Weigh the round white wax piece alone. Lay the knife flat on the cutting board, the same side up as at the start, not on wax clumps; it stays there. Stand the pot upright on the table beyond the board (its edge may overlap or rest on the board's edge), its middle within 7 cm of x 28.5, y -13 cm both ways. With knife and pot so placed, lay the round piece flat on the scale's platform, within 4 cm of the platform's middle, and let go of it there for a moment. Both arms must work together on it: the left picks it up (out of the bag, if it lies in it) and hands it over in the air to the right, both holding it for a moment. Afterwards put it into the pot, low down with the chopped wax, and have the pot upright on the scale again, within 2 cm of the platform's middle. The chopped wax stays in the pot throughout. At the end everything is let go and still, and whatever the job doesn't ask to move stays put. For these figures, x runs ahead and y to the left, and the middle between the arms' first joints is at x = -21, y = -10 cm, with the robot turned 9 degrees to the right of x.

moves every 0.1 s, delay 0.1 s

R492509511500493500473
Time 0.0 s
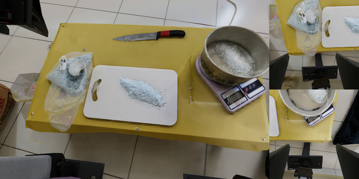C567 R569564296505589546600499493087 L435565311507589546599499487087

R483519522500486499473
R472527536501476498485
R464532544502469498500
R460535548503464497500
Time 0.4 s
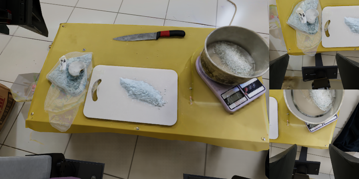C567 R565570304500588548600496506060 L435565311507589546599499487087

R458536548503462497500
R457530550505460497500
R456525553507460497500
R455526554507459496500
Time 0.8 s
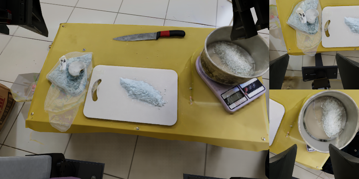C567 R553581321486586549591492541060 L435565311507589546599499487087

R454527554508459496500
R455526555509458497500
R455525554510458497500
R456528553511457498500
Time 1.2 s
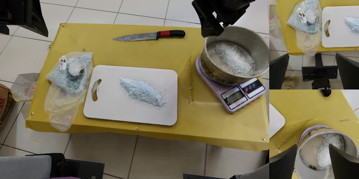C567 R541594338471586542568487573060 L435565311507589546599499487087

R456532551511457498500
R460537546510457498500
R463541543510458498500
R468537535509462499500
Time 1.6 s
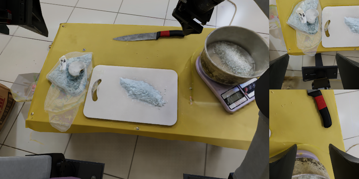C567 R530609353459585533534481592060 L435565311507589546599499487087

R473532529509466499500
R478519522508474500500
R482509518508480501500
R485500512506486502500
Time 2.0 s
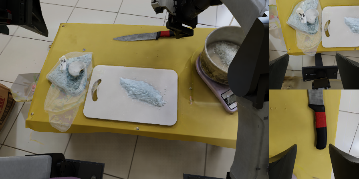C567 R526621360454586523507478597060 L435565311507589546599499487087

R487496508505491503500
R488496505504494503500
R489497504503496504500
R489497503502496504500
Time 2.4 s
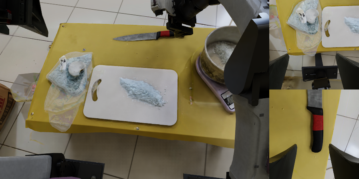C567 R525622362453585522499474597060 L435565311507589546599499487087

R489498502501496503500
R491498502501497503500
R493499502
R497501501
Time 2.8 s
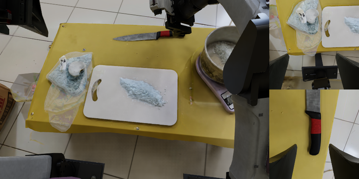C567 R522621363450584522497473596060 L435565311507589546599499487087

hold
hold
hold
hold
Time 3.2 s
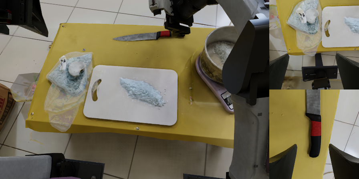C567 R522622363449583522496473596060 L435565311507589546599499487087

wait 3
R494504507500501499492
R486508515500501499492
R484521513499501499495
R486533507497501498500
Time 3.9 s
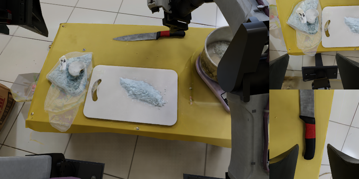C567 R519622366448583523496471596053 L435565311507589546599499487087

R493528503498501498500
R500518503
R503511501
R503514498
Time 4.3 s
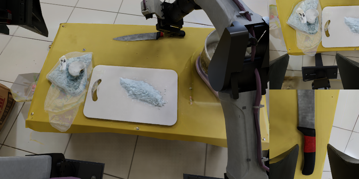C567 R515629369448583522494471596053 L435565311507589546599499487087

R503514496498502499500
R504511494497502499500
R504506495498502499500
R503502497
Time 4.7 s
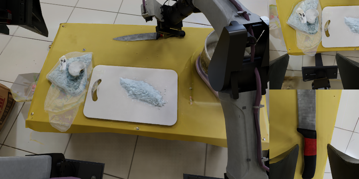C567 R515632369448583522494471596053 L435565311507589546599499487087

R503502496498502499500
R503501497
R503500497
R503499498
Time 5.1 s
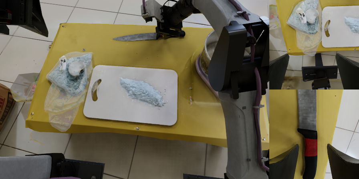C567 R515633368448583522495472596053 L435565311507589546599499487087

R503498499
R502497499
R502497499
R502498499
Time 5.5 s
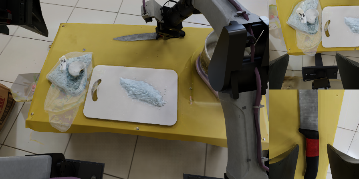C567 R516633368448583521495473596053 L435566311507589546599499487087

R502498500
R501497501
R501497501
R501497501
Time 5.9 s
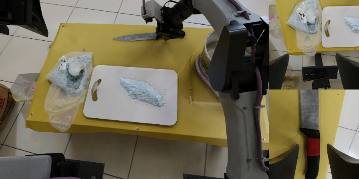C567 R516633368449583521496473596053 L435566311507589546599499487087

R501497501
R501498501501500500460
R500498501501500500460
R499497501501500500477
R499496501501499500487
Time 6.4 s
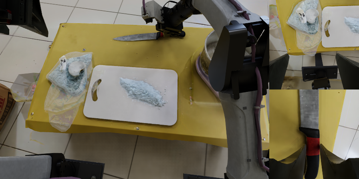C567 R516634368450584521496473596026 L435566311507589546599499487087

R499496501501499501487
R499496501501499500487
R496485493501501501490
R494474486501503501490
R487465466501506501490
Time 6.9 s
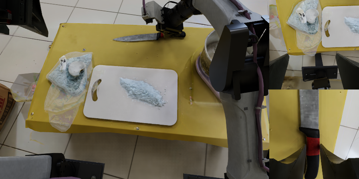C567 R517633366450584521496474597026 L435566311507589546599499487087

R478459453502507502490
R471470435500509502490
R468484427499510503490
R472500422496512502490
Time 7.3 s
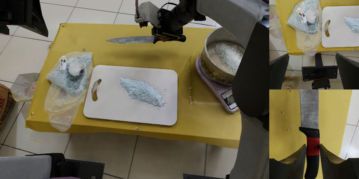C567 R513622353452583527501470595026 L435566311507589546599499487087

R476509422494513501490
R483517441494512501490
R487523458496510501490
R495528479496508500490
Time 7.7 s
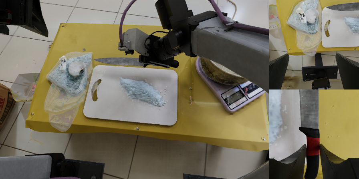C567 R503622326453583531510471595026 L435566311507589546599499487087

R499532488495505499490
R499523497497503500490
R497518500
R497517498
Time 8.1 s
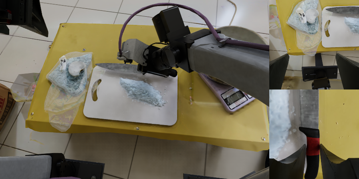C567 R503627322454583532515471595026 L435566311507589546599499487087

R497516498
R498516497
R498516497
R498516498
R497516498
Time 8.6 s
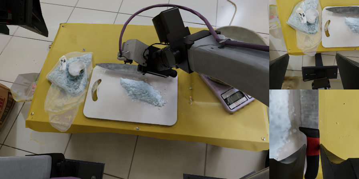C567 R503628322454583533516471595026 L435566311507589546599499487087

R498514498
R498509498
R498503499
R498500499
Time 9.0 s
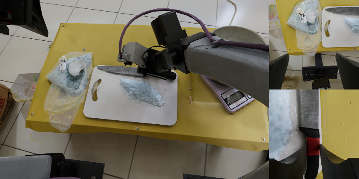C567 R503631322455584530516474595026 L435566311507589546599499487087

hold
hold
hold
hold
R500500500501500500523
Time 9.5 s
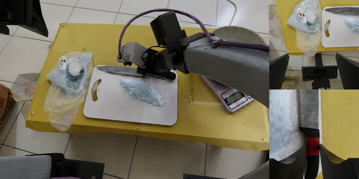C567 R503631322455584530516474595026 L435566311507589546599499487087

R500500500501500500523
R500500499500500500517
hold
hold
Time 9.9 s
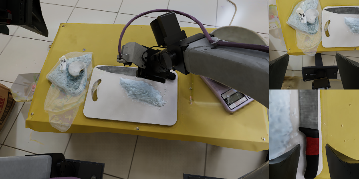C567 R502631322454583531516473595048 L435566311507589546599499487087

hold
R499477503502500501500
R498454506504500502500
R509431508506501502500
R520412512509501503500
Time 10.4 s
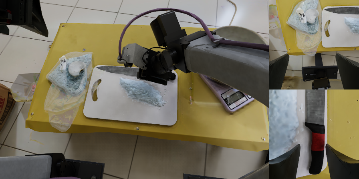C567 R504631319456586527515478596047 L435566311507589546599499487087

R540417505507501500500
R557430500505500497500
R565443494503499495500
R565447493504497494500
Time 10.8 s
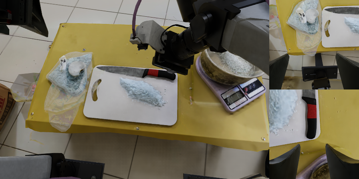C567 R515610316459588526518480596047 L435566311507589546599499487087

R567451492505496493500
R570456491505495492500
R572471489503494491500
R572485489502493491500
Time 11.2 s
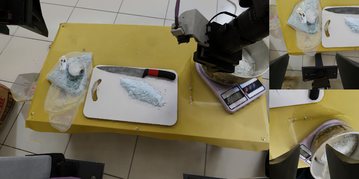C567 R541598308468593519519487597047 L435566311507589546599499487087

R563499489501493492500
R554507491500493492500
R538507493499493493500
R527507493498493494500
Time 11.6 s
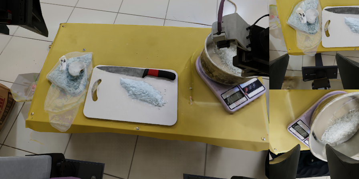C567 R560598305473595518517487598047 L435566311507589546599499487087

R517505496499495496500
R511504497498497497500
R508504497498498498500
R507503498
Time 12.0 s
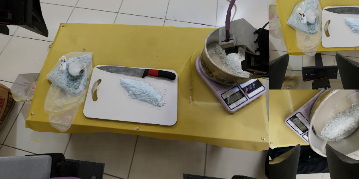C567 R564598304475595517512486598047 L435566311507589546599499487087

R507503498
R507503497
R506502498
R503501499
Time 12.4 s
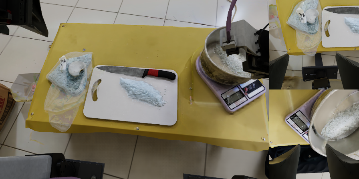C567 R565599304476596516511487598047 L435566311507589546599499487087

hold
hold
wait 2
R496508502502499500500 L503511501501496500494
R492517503504498499500 L505521502502491501494
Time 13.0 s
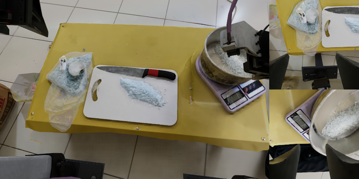C567 R565599304476596515511487599047 L435566311507589546599499487087

R493532502502499500500 L508537502503483501500
R496538501500500501500 L508544501506476501500
R497530501 L507552501506469501500
R498523501 L505558502506464501500
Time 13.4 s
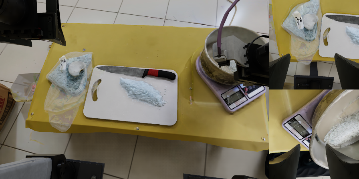C567 R565610304476596515511487599047 L438579314502587549600499497082

R499516501499500501500 L503561504504463502500
R499512501 L501562504503462502500
R498508502 L499548505505466502500
R498504502 L497539505505470502500
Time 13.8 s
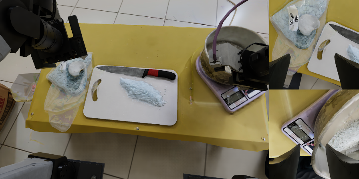C567 R565616304476596513511489599047 L442603316483585549595500531082

R498502502 L496524504505477502500
R498501502 L496514505505483502500
R498501502 L497506504504489502500
R498501502 L497502503503494502500
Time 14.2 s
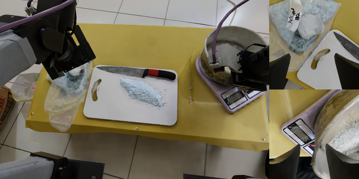C567 R565617304476596513511489599047 L442612317472584547586500551082

R498501502 L498501502502496502500
R498500501 L498500501501498502500
R498500501
hold
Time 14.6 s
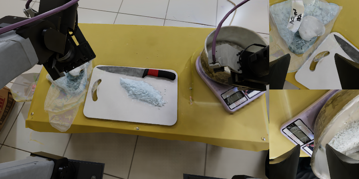C567 R565617304476596514511489599047 L441612317470583547584500554082

hold
hold
hold
hold
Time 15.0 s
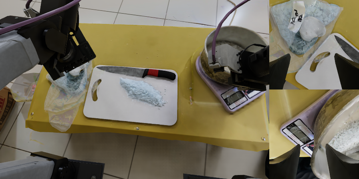C567 R565617304476596514511489599047 L441612317469582547584501554082

hold
R500500500500501500460
R500500500500501500460
R500499500500501500471
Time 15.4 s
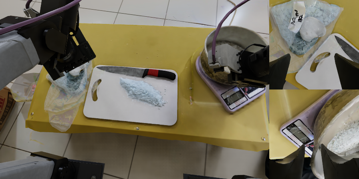C567 R565617304476596514511488599018 L441612317469582547584501554082

R500500498499501500493
R500500498
hold
hold
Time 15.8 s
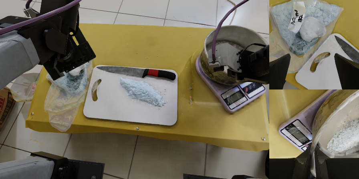C567 R565617305476596515511488599005 L441612317469582547584501554082

R497479503502498499496
R494458507505495498496
R474457520505493499496
R456461538508490499496
R439474548509489499496
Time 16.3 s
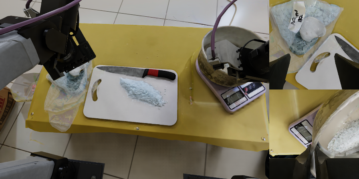C567 R560611304475596509507493599005 L441612317469582547584501554082

R431487547506490500496
R429493544504492500496
R429491545505493500496
R429489546507493500496 L494511506
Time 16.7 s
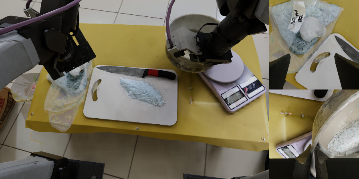C567 R537610315473596504491493599005 L441612317469582547584501554082

R429488545507493500496 L487523512500499499500
R433495542507493500496 L484532513
R436502541506493500496 L483535512496500500500
R458518530505496499496 L489527510497501500500
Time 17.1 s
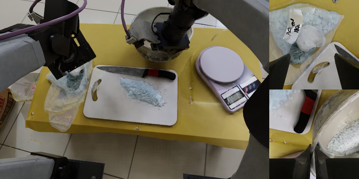C567 R513613327472596502480492598005 L439619322468581549583499556082

R477530520505499499496 L492521507497502500500
R493525512505501499496 L495513505
R500519507504501498496 L495510504
R501512506503501498496 L496506502
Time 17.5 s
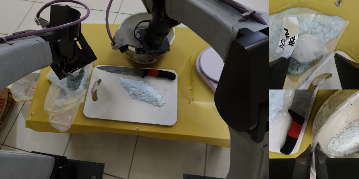C567 R504623331472596502477491597005 L437626325468582548584501555082

R500507508504501499496 L496503500
R499502508504500499496 L496501500
R500500507503500499496 L496501500
R500500506503500499496 L496501500
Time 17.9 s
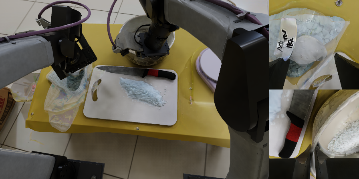C567 R504626331472596503478491597005 L437627326468582548584501554082

R500500506503500499496 L496501500
R500500506503500499496 L497501500
R500500506503500499496
R500500505
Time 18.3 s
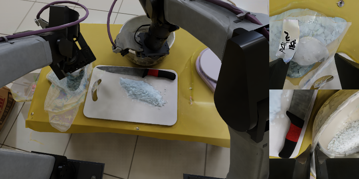C567 R504626331472596503478491597005 L436627326469582547584501554082

R500500505
R501500504
R501500504
R501499503
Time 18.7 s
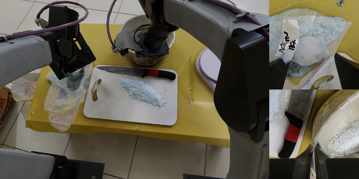C567 R504626332472596504479490597005 L436627326469583547584501554082

R500499503
R500499503
R500499503
R500499502
R500499502
R500499502
R500499502
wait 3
R501500497
R501500497
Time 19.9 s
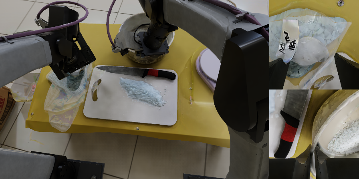C567 R504626333473596506478487597005 L436627326469583547584501554082

R501500497 L500501500501500500492
R500500498 L500502500501500500492
R500499498499501500536 L500503498500500500470
R500500498499501500536 L500502498499500500474
R500500498499501500525 L500501499500500500485
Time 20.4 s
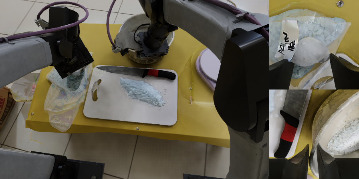C567 R504626333473596506478487597026 L436628326469582548584500554064

R499499498 L500500499500500500486
R499499498 L500501499500500500486
hold
R498477500502500502500 L505489502502501500490
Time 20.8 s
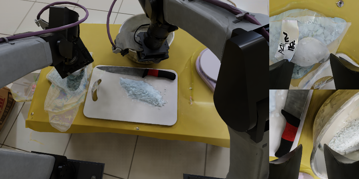C567 R504626333474596506478488597040 L436628326469582548584500554064

R497454501504500503500 L509477504504502499490
R497437501505500504500 L511480490503502500490
R496427501507500504500 L512483478503501500490
R498439499507505509540 L516481471504501500490
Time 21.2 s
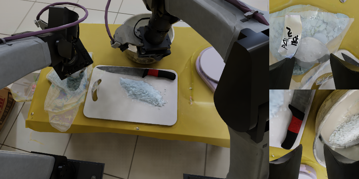C567 R505617331475597503477491597040 L437626323470583547585501553064

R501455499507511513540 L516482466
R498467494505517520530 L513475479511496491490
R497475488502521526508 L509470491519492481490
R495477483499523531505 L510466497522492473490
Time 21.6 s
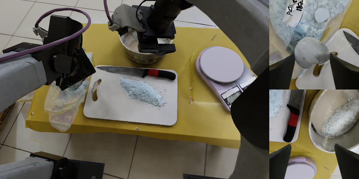C567 R505604332464592515489480597084 L441622313473582550585496553064

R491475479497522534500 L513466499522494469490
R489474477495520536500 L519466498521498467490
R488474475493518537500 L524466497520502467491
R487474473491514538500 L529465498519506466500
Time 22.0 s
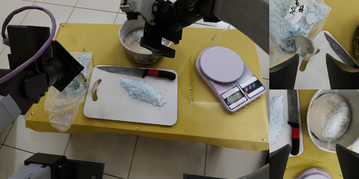C567 R504598329442576529518477596086 L442612313489572568573460554050

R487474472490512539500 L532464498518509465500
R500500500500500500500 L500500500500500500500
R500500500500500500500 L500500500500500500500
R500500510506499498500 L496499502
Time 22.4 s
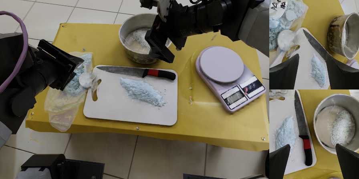C567 R503594325429561534534488593086 L446605313505562579562436546050

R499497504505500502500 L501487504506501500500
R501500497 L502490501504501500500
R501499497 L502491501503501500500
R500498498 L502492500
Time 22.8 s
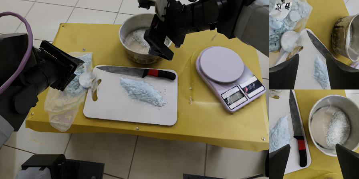C567 R503594328430562536533483593086 L445608314503564577563439548050

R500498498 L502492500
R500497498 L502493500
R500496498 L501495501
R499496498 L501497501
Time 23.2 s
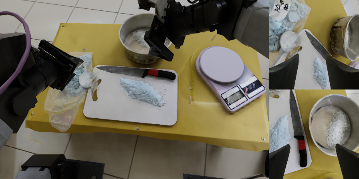C567 R503595327430561536533483593086 L445606314503562578563439547050

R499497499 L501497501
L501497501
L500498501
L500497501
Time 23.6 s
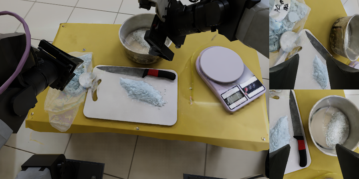C567 R503594327430561537533482593086 L445606314503562578563439547050

L502501502492493498528
L504504504484486496528
L503505509481479497517
L499505511482473499500
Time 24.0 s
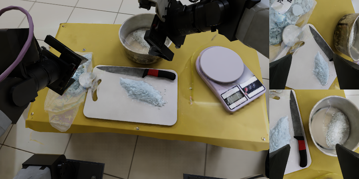C567 R503594327429561537533482593086 L447608312501573569561445558077

L496506511483470503500
L495506512485468507500
L494507513487468512500
L493507513489468516500
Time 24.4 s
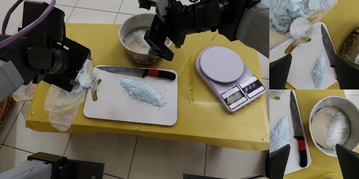C567 R503594327429561537533482593086 L448611312483588545547466582077

L491507513493470521500
L491507514496472526500
L491506514500477529500
L491505516503480530500
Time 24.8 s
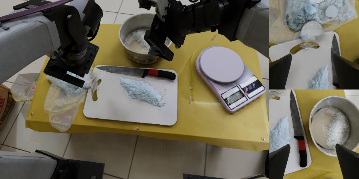C567 R503594327429561537533482593086 L449615313456587522530492595077

L491501514506486522500
L492499514509491513500
L493496510509495507500
L495497507506497505500
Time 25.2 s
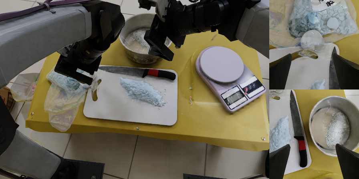C567 R503594327429561537533482593086 L448617315438577515521497598077

L497498506504498504500
L498498505503499504500
L499499504502499503500
L499501501
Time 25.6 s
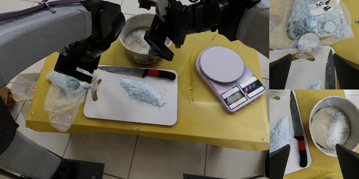C567 R503594327429561537533482593086 L447615317436575517518493598077

L499502500
hold
hold
hold
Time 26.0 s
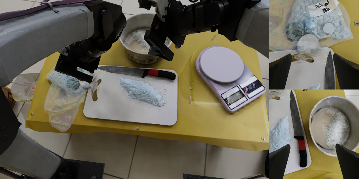C567 R503594327429561537533482593086 L446616317434573517518493598077

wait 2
L493516496497499501500
L485532493495498502500
L484543491494499502500
L485546487492499503500
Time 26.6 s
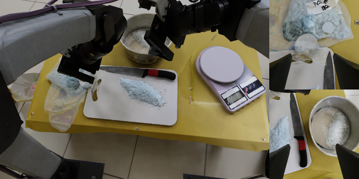C567 R503594327429561537533482593086 L447618318434573518518492598077

L489535489493500503500
L493527491495500502500
L495519494497501501500
L496515494
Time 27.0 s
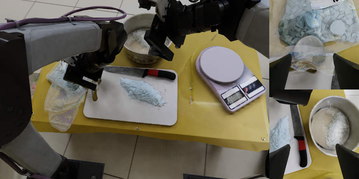C567 R503594327429561537533482593086 L445630317433573515518496598077

L495511493497501501500
L494509492497500501500
L493508491497500501500
L493507491497500501500
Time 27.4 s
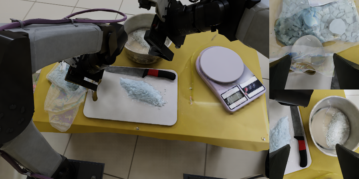C567 R503594327429561537533482593086 L445632317434573516518495598077

L494507492496500501500
L494506492497500501500
L496505494
L496503496
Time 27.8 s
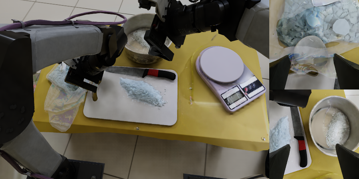C567 R503594327429561537533482593086 L445633316433573515518497598077

L498501499
hold
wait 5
L498501499500500500494
L498502500500500500494
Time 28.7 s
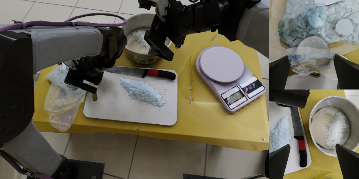C567 R503594327429561537533482593086 L445634315433573515519497598076

L498502499499500500472
L498501497499500500475
L499501496498500500485
L499502496498500500486
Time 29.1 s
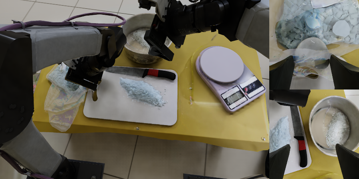C567 R503594327429561537533482593086 L444634316433573516519496598062

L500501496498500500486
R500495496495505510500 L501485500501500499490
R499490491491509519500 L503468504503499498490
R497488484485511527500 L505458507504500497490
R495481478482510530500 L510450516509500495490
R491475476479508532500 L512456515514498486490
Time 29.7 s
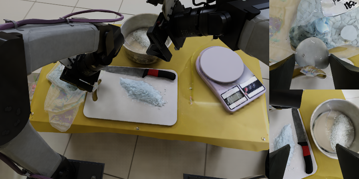C567 R502594327423550540543494590086 L442629313431572511518503598062

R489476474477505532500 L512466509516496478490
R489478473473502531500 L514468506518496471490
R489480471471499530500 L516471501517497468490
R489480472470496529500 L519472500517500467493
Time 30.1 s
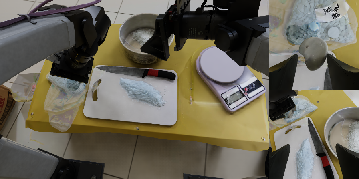C567 R499588323413531537545525586086 L443619315446582520511483598051

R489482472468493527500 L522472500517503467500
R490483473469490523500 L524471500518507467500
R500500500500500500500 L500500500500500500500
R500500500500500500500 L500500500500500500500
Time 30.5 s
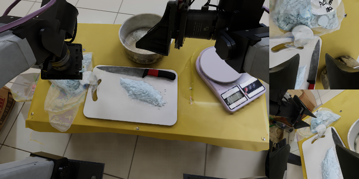C567 R495582318405515528532550580086 L445612316469589534501464593048

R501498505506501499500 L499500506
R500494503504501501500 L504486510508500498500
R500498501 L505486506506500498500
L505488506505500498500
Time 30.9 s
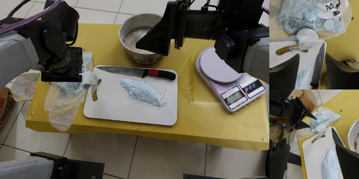C567 R495582318405515528531551580086 L444615315468590530501468595048

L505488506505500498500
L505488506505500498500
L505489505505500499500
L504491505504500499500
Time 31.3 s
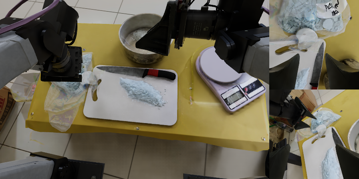C567 R495582319405515528531551580086 L444614315468589532501467594048

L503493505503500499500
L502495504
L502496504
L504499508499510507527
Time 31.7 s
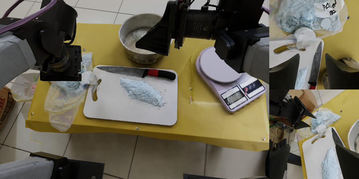C567 R495582319405514528531550580086 L444613315469589533500465594048

L506502512496521514527
L504508510493528520516
L499515505489531525500
L495519500487532527500
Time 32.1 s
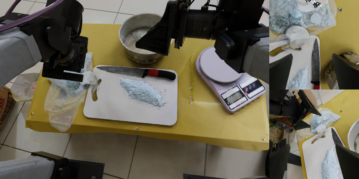C567 R495582319405515528532550580086 L446613319467586539519466592074

L493520499486532529500
L492518499486531528500
L491517499486530528500
L491514497489522521500
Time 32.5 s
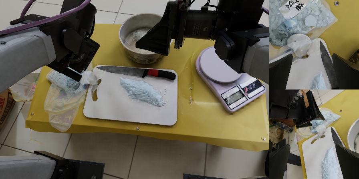C567 R495582319405515529532550580086 L447615321462582543549478584074

L491513495491514515500
L492512493493507511500
L493513492493504508500
L494514492494503507500
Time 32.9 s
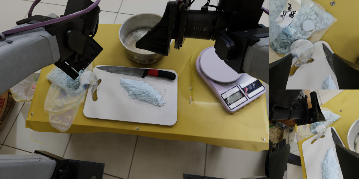C567 R495582319405515529532551580086 L446616322459579547565489575074

L494514493494502506500
L495512493495501505500
L497508495497501503500
L498504496
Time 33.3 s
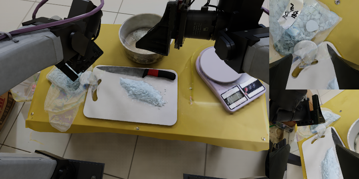C567 R495582319405515529532551580086 L445618321457578544567494574074

L499502498
hold
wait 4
L496511498497498500500
L492523495495497500500
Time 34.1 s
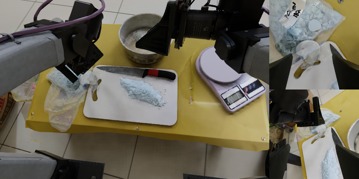C567 R495582319405515529532550580086 L444619320456578544567497574074

L493532494494497500500
L495535493494498500500
L497528496497499499500
L498522497
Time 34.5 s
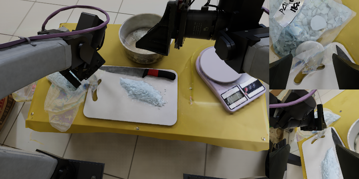C567 R495582319405515529532550580086 L444628319455580540567501574074

L499515498
L500513498498500500500
L500509499
L499506499
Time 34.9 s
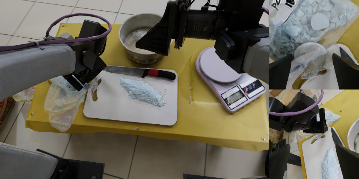C567 R495582319405515529532550580086 L444632319455579540567501574074

L499503499
L499502500
L499502500
L498502500
L499502500
hold
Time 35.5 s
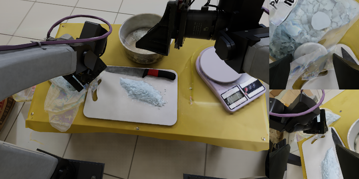C567 R495582319405515529532550580086 L444633318454580540567502574074

hold
L499502500499499499495
L498502500500500499495
L498502499500500499490
L498502498499500499490
L497502497499499500490
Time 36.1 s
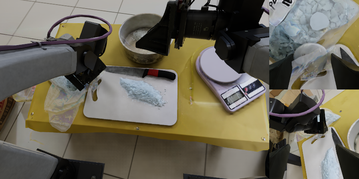C567 R495582319405515529532550580086 L444633319455580540567501574065

L497502497499499499490
L498502498499499499490
L498502497499499500495
L498502497499499500495
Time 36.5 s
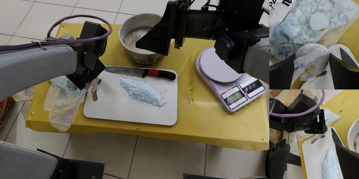C567 R495582319405515529532550580086 L444633319455580540567501574060

L498502498499499500495
L498502498499500500505
L498502498
L498502498
L498502498
L498502498
L498502498
L498502498
L498502498
L498502498
L498502498
L498502498
L498502498
L498502498
L498502498
L500499499
L502495501
L501494501
L500493502
L501493503
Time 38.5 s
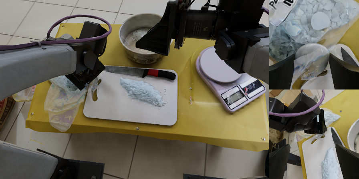C567 R495582319405515529532550580086 L444633318455580539567501574061

L501493503
L501493503
L501493503
L501493503
L502493504
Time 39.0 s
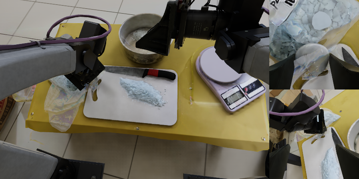C567 R495582319405515529532550580086 L444633318455580539567502574061

L502494505
L503494506
L502494505
L502495506
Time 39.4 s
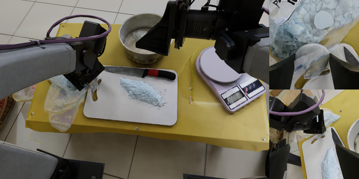C567 R495582319405515529532550580086 L443633317454581537567503574061

L502495505
L502496504
L501497503
L501498502
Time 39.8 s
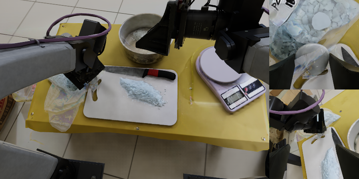C567 R495582319405515529532550580086 L444633318455581538567503574061

L501498501
L501498501
L501498501
hold
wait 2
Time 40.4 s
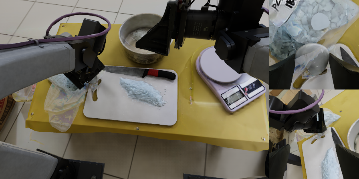C567 R495582319405515529532550580086 L444632318455580539567502574061

hold
R499496493509493499500 L499488500
R498493485518487497500 L499477500
R497493481523483497500 L497467501501498498500
R496492482526481498500 L495464503502496497500
R497493488521486500500 L497474499507495488500
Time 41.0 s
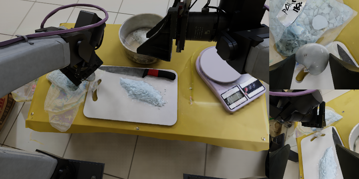C567 R495582315403514521525540588086 L444624318455580539567502574061

R498493494514491501500 L501483497511494478500
R498493497509494501500 L507487493514496471500
R499496498505496500500 L512493488512498468500
R499496499504497500500 L518494488511502467500
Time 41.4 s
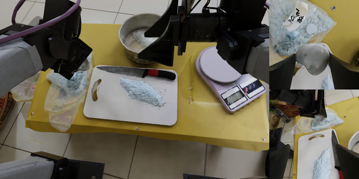C567 R495581313402512515518529594086 L442612321468579553560474576061

R499496499503498500500 L522493489511504466500
R499495500 L527492489510508466500
R500495501 L531491489510511465500
R500495501 L536490490509515465500
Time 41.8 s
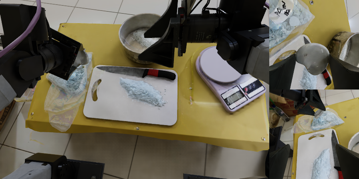C567 R495581313402512514516527595086 L445604321492571570548441566061

R500496501 L539490489508519465500
R500498501 L544494489505523465500
L546498488501526465500
L548493489500530466500
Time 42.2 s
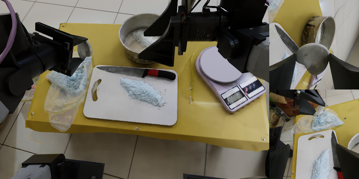C567 R495580313402511513516526595086 L453596322522556580534419547061

L548487490499533467500
L551487485497537469500
L552486481495540470500
L548482481496540472500
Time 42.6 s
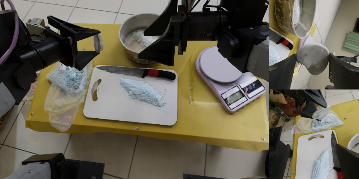C567 R495580313402511513516526595086 L464591323553542574523409535061

L543477482497540474500
L537479480497537478500
L530482480496533482500
L520489481496524487500
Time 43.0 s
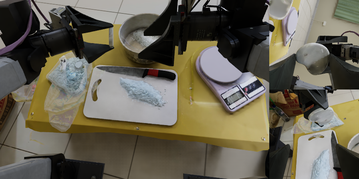C567 R495580313402511513516526595086 L476585323582525552512405528061

L512494485496516492500
L507499488495511494500
L506501492495508496500
L505503493495507496500
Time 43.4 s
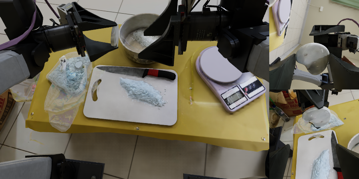C567 R495580313402511513516526595086 L479581320590518539508404526061

L505503494496507497500
L504503495496505497500
L502501496498504498500
L501500498
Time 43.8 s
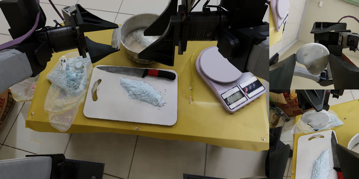C567 R495580313402511513516526595086 L480582319592517534507404529061

hold
hold
hold
hold
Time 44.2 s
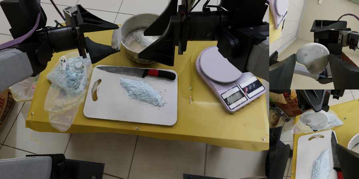C567 R495580313402511513516526595086 L481582318593516532506405529061

R488504506490500501500
R475508511481501502500
R466508512478501503500
R463510508477501502500
R470506506483502501500
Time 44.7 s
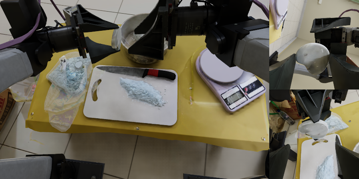C567 R487579315401510510513536592086 L481582318593516532506405529061

R476502505490502500500
R483501505495502500500
R487502505497502500500
R491506505
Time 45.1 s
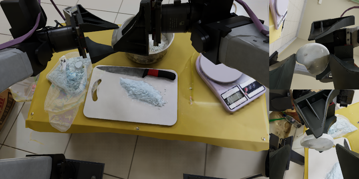C567 R481577315401510509513544589086 L481582318593516532506405529061

R494508505
R495509505
R496509505
R496509505
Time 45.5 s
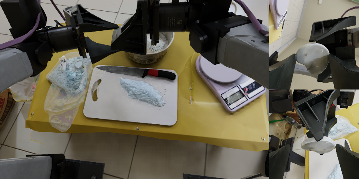C567 R480577315401510510513545588086 L481582318593516532506405529061

R497508503
R498504502
hold
hold
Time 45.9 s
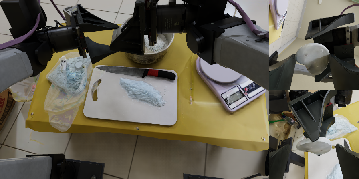C567 R479579316401511510514546588086 L481582318593516532506405529061

hold
R499501500501500500495
R499501501501500499495
R499501501500500499490
R500501501500500500490
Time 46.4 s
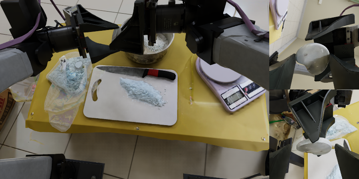C567 R478579316401511511514546588081 L481582318593516533506405529061

R500501500501500500490
R500501500501500500490
R500501499500500500490
R500501499500500500490
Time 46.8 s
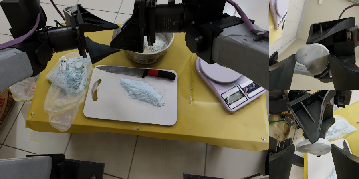C567 R478579317401511511515546588066 L481582318593516533506405529061

R500501498500499500490
R500501498500499500495
R500501498500499500495
R500501498500499500495
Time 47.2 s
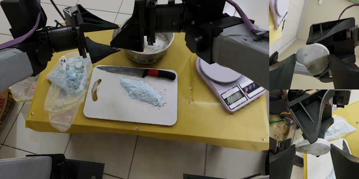C567 R478579317401511512515546588064 L481582318593516533506405529061

R500501498500499500505
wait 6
L500500499500500500527
L500500500500500500527
L500500500500500500518
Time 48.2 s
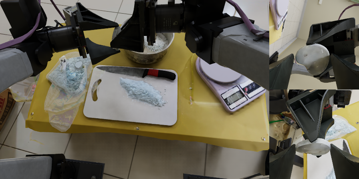C567 R478579317401511511514545588064 L481582318593516533506405529077

hold
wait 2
R519502498499503499500 L484501503499498500500
R537504495499504499500 L469501506
R553506499500514493500 L461497507506492507500
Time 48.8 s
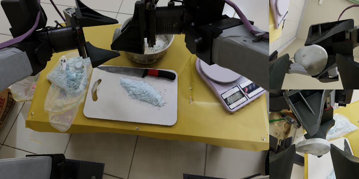C567 R480581315401512510515548587064 L479583318593518533506406533087

R561501506504524488500 L461491505516488515500
R561494514510528482500 L465488502522486523500
R562493522513531477500 L465485503526485530500
R567500526512530472500 L464486503525486535500
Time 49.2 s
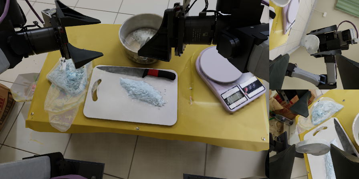C567 R498585314408526528538550578064 L468582319585528544514406532087

R570504528510528468500 L462489502522487538500
R573507530507524464500 L462489500520490541500
R575509531504520462500 L461486499519492542500
R575510529500514461500 L464488498516498543500
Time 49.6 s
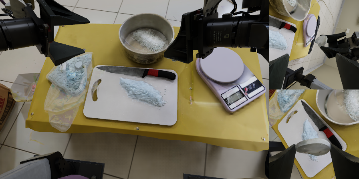C567 R517591317430554546569536563064 L459578317567547557544412521087

R575514527496511460500 L466492498511501543500
R572518524492505461500 L466492497508505543500
R569517521490502462500 L465491497505508543500
R565519520488497464500 L464490498503511542500
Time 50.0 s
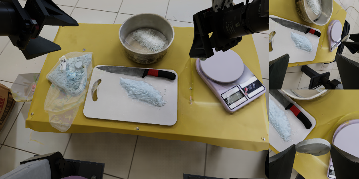C567 R536598320458581540583516554064 L451573314546566560575435513087

R561521517485494466500 L464490498501513542500
R552523515483489468500 L465490498499515540500
R545525514482485470500 L466489498497516539500
R542525513481483472500 L468491499497515534500
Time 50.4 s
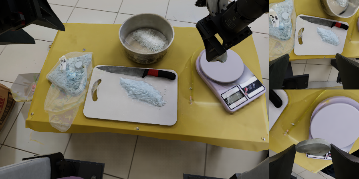C567 R548606323480596519581505558064 L444569312529580553593464504087

R541525512480482474500 L472492500497514530500
R536529511485486480500 L479496500498509521500
R532533509491490485500 L486499501499505513500
R522525507497494490500 L491501500500502507500
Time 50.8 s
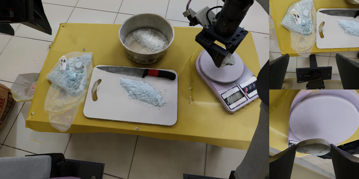C567 R560620325503600491570504571064 L437565311511588546599493489087

R514518507500496493500 L494501500500501504500
R508513503500498495500 L496501499
R506512502500499497500 L497501499
R505509501499499497500 L498501499
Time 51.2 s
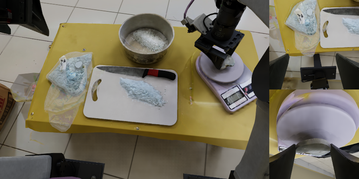C567 R562625327508599492568501574064 L435565311509588546599497487087

R505506500499499497500
R505504500499500497500
R505504500
R505503500
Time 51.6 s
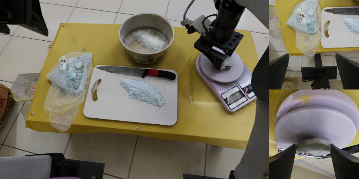C567 R562626327508599492567501574064 L435565311508588546599498487087

R505503500
R504503500
R503502500
hold
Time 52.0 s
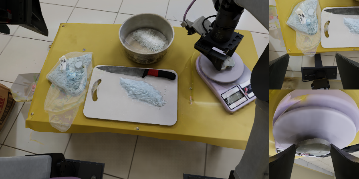C567 R563627327510599491567500574064 L435565311508588546599498487087

hold
hold
hold
hold
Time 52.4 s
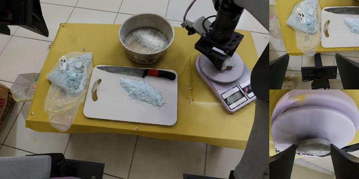C567 R563627327510599491567499574064 L435566311508589546599498487087

hold
R500502499
R500503500
R500502499500500500524
R500501500500500500524
R500500500500500501516
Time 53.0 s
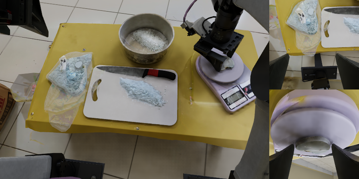C567 R563627327511599491567500574078 L435566311508589546599498487087

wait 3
R499486500503500503500
R498472499506500506500
R498465501514499514500
R498457504523499521500
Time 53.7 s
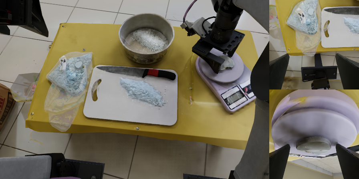C567 R563628327510599491567500574087 L435566311508588546599498487087

R499470505526499525500
R496489503524498526500
R491507498514496521500
R488514494506496515500
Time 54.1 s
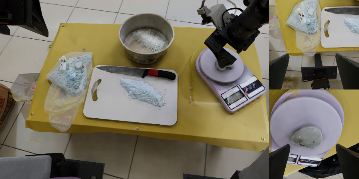C567 R565621329491598516569494572087 L435566311508588546599498487087

R489508497504496510500
R492502501504497506500
R494499501503498505500
R494499500502499504500
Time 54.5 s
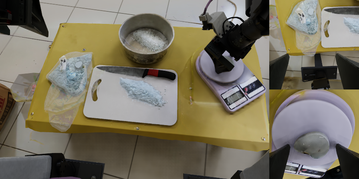C567 R564627327481596518568499574087 L435566311508588546599498487087

R494499500502499504500
R494499500502499504500
R494499500502499504500
R494499500502499504500
R495499500502499503500
R496499500501499503500
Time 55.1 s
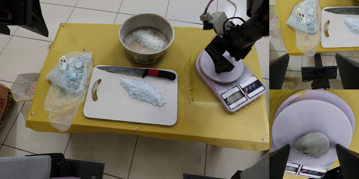C567 R564627327480596519568499574087 L435566311508588546599498487087

R496499500
R497499500
R497499500
R497499500
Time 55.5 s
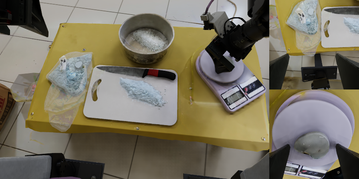C567 R564627327479596520567499574087 L435566311508588546599498487087

R497499500
R497499500
R497499500
R498499500
R498499500
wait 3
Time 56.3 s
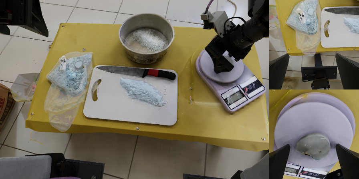C567 R563627327477595520567500574087 L435566311508588546599498487087

hold
R502499500500500499495
R504499499501500499495
R504499499501500498490
R504499499501501498490
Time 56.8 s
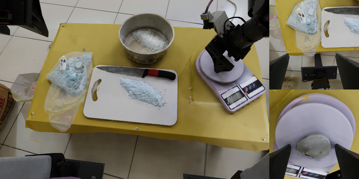C567 R563627327476595521567501575081 L435566311508588546599498487087

R504499498500501498490
R504499498500501498490
R504499498500501498490
R504499498500501498490
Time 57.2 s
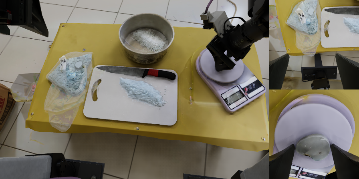C567 R563627328476595521566500575067 L435566311508588546599498487087

R504499498500501498490
R504499499500501498490
R503499499500501498495
R503499500500501498495
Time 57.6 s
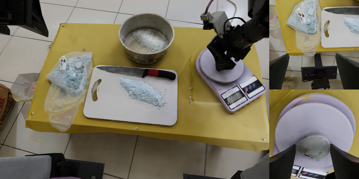C567 R563627327476595521566500575063 L435566311508588546599498487087

R503499500500501499495
R503499500500501499505
R503497500
R502495500
R502495500
R501495501
R501495502
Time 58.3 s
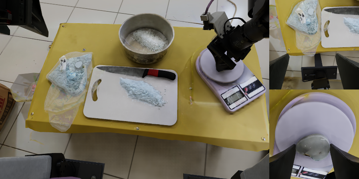C567 R563627327477595521566500575063 L435566311508588546599498487087

R501495502
R501495502
R501495502
R501495502
R500495503
R500495503
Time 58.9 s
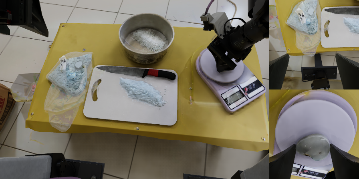C567 R563627326477595520567500575063 L435566311508588546599498487087

R500495504
R500496504
R499496504
R499496504
R499497503
R499498502
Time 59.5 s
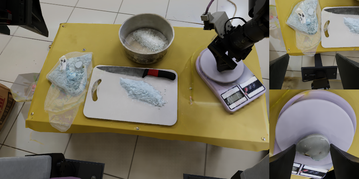C567 R563626326478595520567500575063 L435566311508588546599498487087

hold
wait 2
R491488503
R483475504500498501500
R470459510503498500500
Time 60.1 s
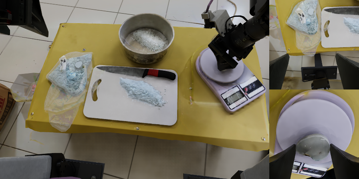C567 R563624327478595520567500574063 L435566311508588546599498487087

R458449515505498500500
R446453520505500500500
R441461522504501500500
R435480525504503500500
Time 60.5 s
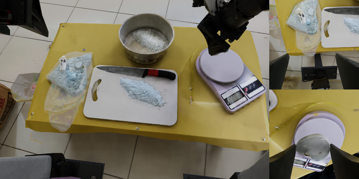C567 R548606332476594525564496577064 L435566311508588546599498487087

R430498528503504500500
R428518528500504499500
R428526527499505499500
R429526526500505498500
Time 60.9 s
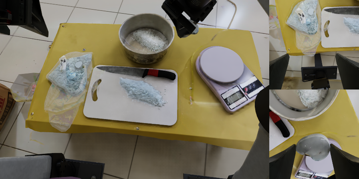C567 R523598341473590534562490578064 L435566311508588546599498487087

R430524526501505498500
R441532526501505498500
R454543524500505497500
R483559519498506496500
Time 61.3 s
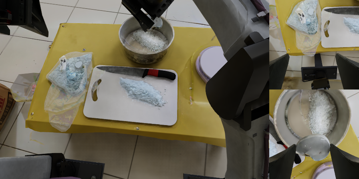C567 R499601350470587538562487577064 L435566311508588546599498487087

R505567517498507496500
R513574508494505495500
R513576501491504494500
R510559504495503496500
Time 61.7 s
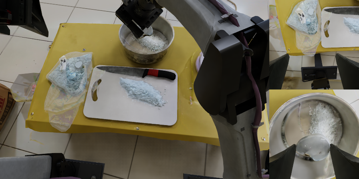C567 R494615355471586541565486575064 L435566311508588546599498487087

R509553502495502496500
R509545499494502495500
R509537499495502496500
R509534499495502496500
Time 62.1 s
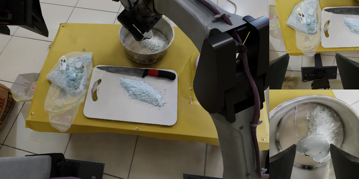C567 R494621357471586543565485574064 L435566311508588546599498487087

R509533498495502496500
R510533496494502495500
R509534496494502495500
R509533496494502495500
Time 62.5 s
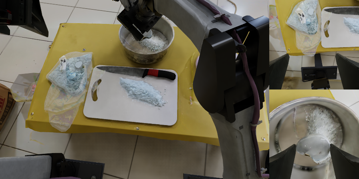C567 R494621358471585543565485574064 L435566311508588546599498487087

R509530496494501496500
R507520497496501497500
R504508499
hold
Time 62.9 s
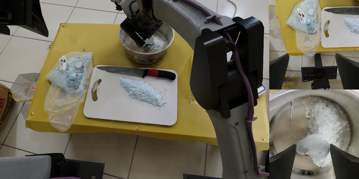C567 R496629357474588539566487574064 L435566311508588546599498487087

R499497500
R498497500
R498497500
R498497500
R498497500
R499497500
R499497500
R499497501
R499498501
R499497501501500500514
R499497501501500500513
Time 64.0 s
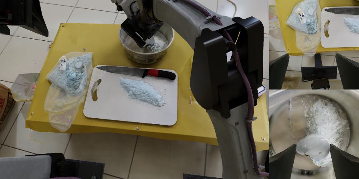C567 R497630357475589539566486574064 L435566311508588546599498487087

R500498501501500500509
R500498501
R500498500
hold
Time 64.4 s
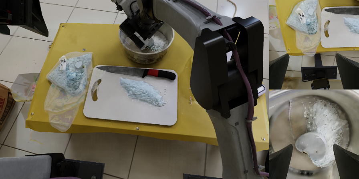C567 R497630357475589539566486574076 L435566311508588546599498487087

R501475496502497500500
R502452493504494500500
R504433485504489499500
R503417483507485500500
R501427482506480500495
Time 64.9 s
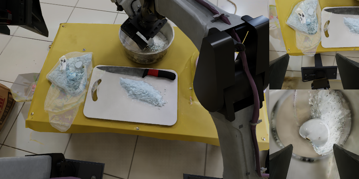C567 R499622352477591534562487578076 L435566311508588546599498487087

R501447478504477499495
R501469477501471497490
R502482475499465495490
R497489471498459494490
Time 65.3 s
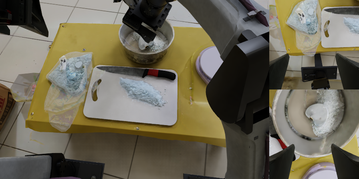C567 R502607344474592529543484589066 L435566311508588546599498487087

R492489469500455494490
R493489470500454495490
R494490469500454495493
R493505480501465498500
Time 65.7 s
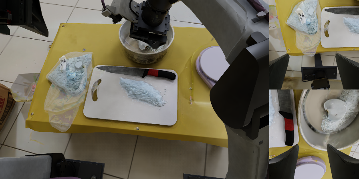C567 R504607336474595515509486599053 L435566311508588546599498487087

R493519488502475500500
R494536496500485501500
R495548497497491501500
R496540498497495501500
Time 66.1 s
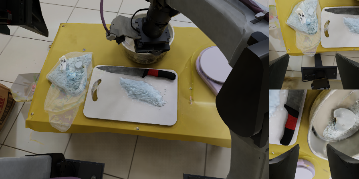C567 R504614333474596510480485597051 L435566311508588546599498487087

R499532498496498501500
R500525498496499502500
R500523498495499502500
R500520496495499501500
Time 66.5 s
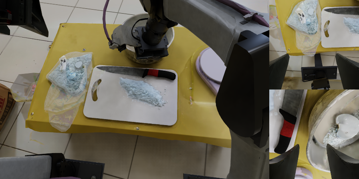C567 R503621334474596510478484596051 L435566311508588546599498487087

R500517497495499501500
R499515497495499501500
R499514497495499501500
R499514497495500501500
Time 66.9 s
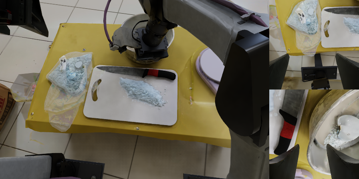C567 R503622334474596510478484596051 L435566311508588546599498487087

R499512497496500502500
R499509497497500501500
R499505498
R499503498
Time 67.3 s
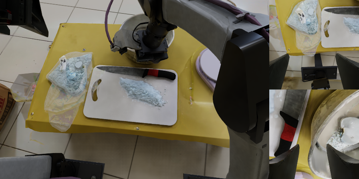C567 R503625334473596507478487597051 L435566311508588546599498487087

R499503499
R500502499
hold
hold
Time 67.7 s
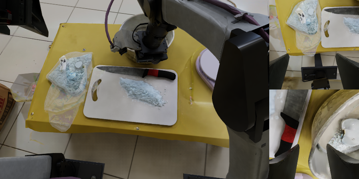C567 R503625333473596506478487597051 L435566311508588546599498487087

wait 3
R500500500500500500460
R500500500500500500460
R500500500500500500467
R500500500500500500488
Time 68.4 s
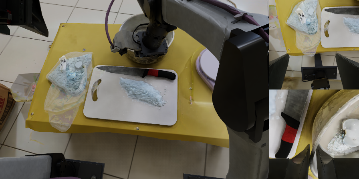C567 R503626333473596506478488597008 L435566311508588546599498487087

R500499500500499500495
hold
hold
R508477503502503501496
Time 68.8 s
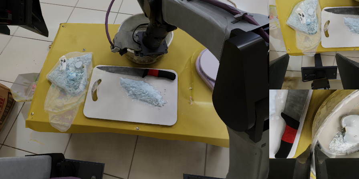C567 R503626333473596506478488597005 L435566311508588546599498487087

R515455506504506501496
R524435502505509501496
R529419502509510502496
R542427493512511503496
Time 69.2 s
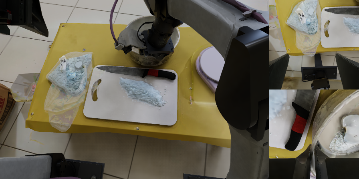C567 R509622329476597498482497598005 L435566311508588546599498487087

R553437485514510504496
R565455474513510503496
R569472470509509501496
R568482469508508501496
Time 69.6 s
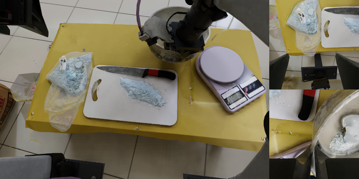C567 R528610321475597506496493600005 L435566311508588546599498487087

R566484470508507500496
R563482471509506500496
R561481471509505500496
R543492482509501500496
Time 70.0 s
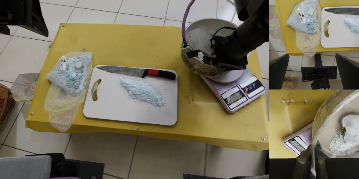C567 R552611308477597508509494599005 L435566311508588546599498487087

R528503492508498500496
R509511500507495500496
R499512504505495501496
R496506505505496501496
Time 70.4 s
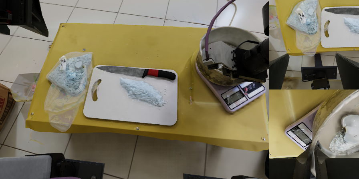C567 R562615303477597510512493599005 L435566311508588546599498487087

R495503506505497501496
R495502506505497501496
R496502506504498501496
R497501506503498501496
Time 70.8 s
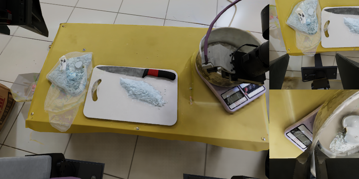C567 R562617303477597511510491599005 L435566311508588546599498487087

R497501506503498501496
R497501506503498501496
R497501506503498501496
R497501506503498501496
R497501506503498501496
R497501506503498501496
R497501506503498501496
R497501506503498501496
R497501506503498501496
R497501506503498501496
R497501506503498501536
R497501506503498501536
R497501503502498501526
R497500500
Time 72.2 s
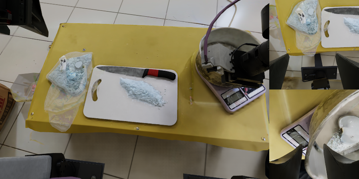C567 R562617305477596514509488599039 L435566311508588546599498487087

R498499500
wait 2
R499481501503500500500
R500463502505500499500
R500446500505500499500
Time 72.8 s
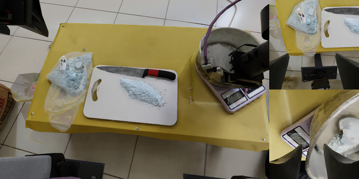C567 R561617304476596512508490599039 L435566311508588546599498487087

R501433502507500499500
R503438492506500499520
R505448483505500499520
R506463480504500499512
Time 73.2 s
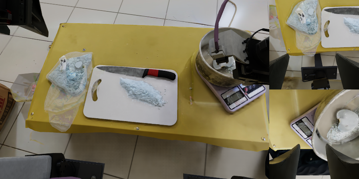C567 R560601300475596511508491599054 L435566311508588546599498487087

R508472483504501499500
R508480491504501499500
R506485497504501499500
R505487501504501499500
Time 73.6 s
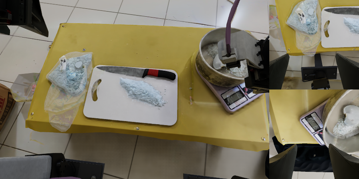C567 R561596294475596511507491599059 L435566311508588546599498487087

R504488501504501499500
R504488501504501499500
R504488501504501499500
R503489501503501499500
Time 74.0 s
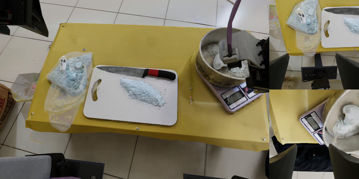C567 R561595294475596512507490599059 L435566311508588546599498487087

R502493501
R501497501
hold
hold
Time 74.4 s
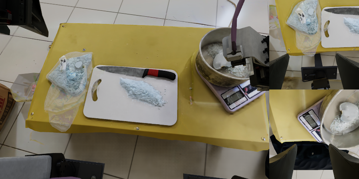C567 R562592295476596514507487599059 L435566311508588546599498487087

hold
hold
hold
hold
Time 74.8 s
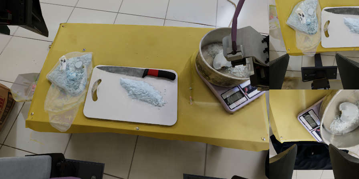C567 R562592295476596514507487599060 L435566311508588546599498487087

hold
hold
hold
hold
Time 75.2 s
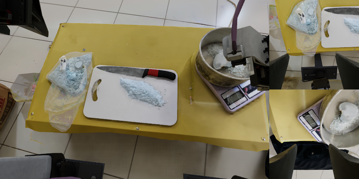C567 R562592295476596514507487599060 L435566311508588546599498487087

hold
hold
hold
hold
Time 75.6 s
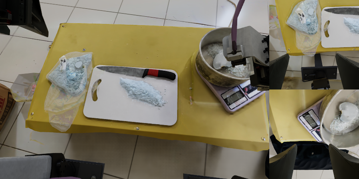C567 R562592295476596514507487599060 L435566311508588546599498487087

done
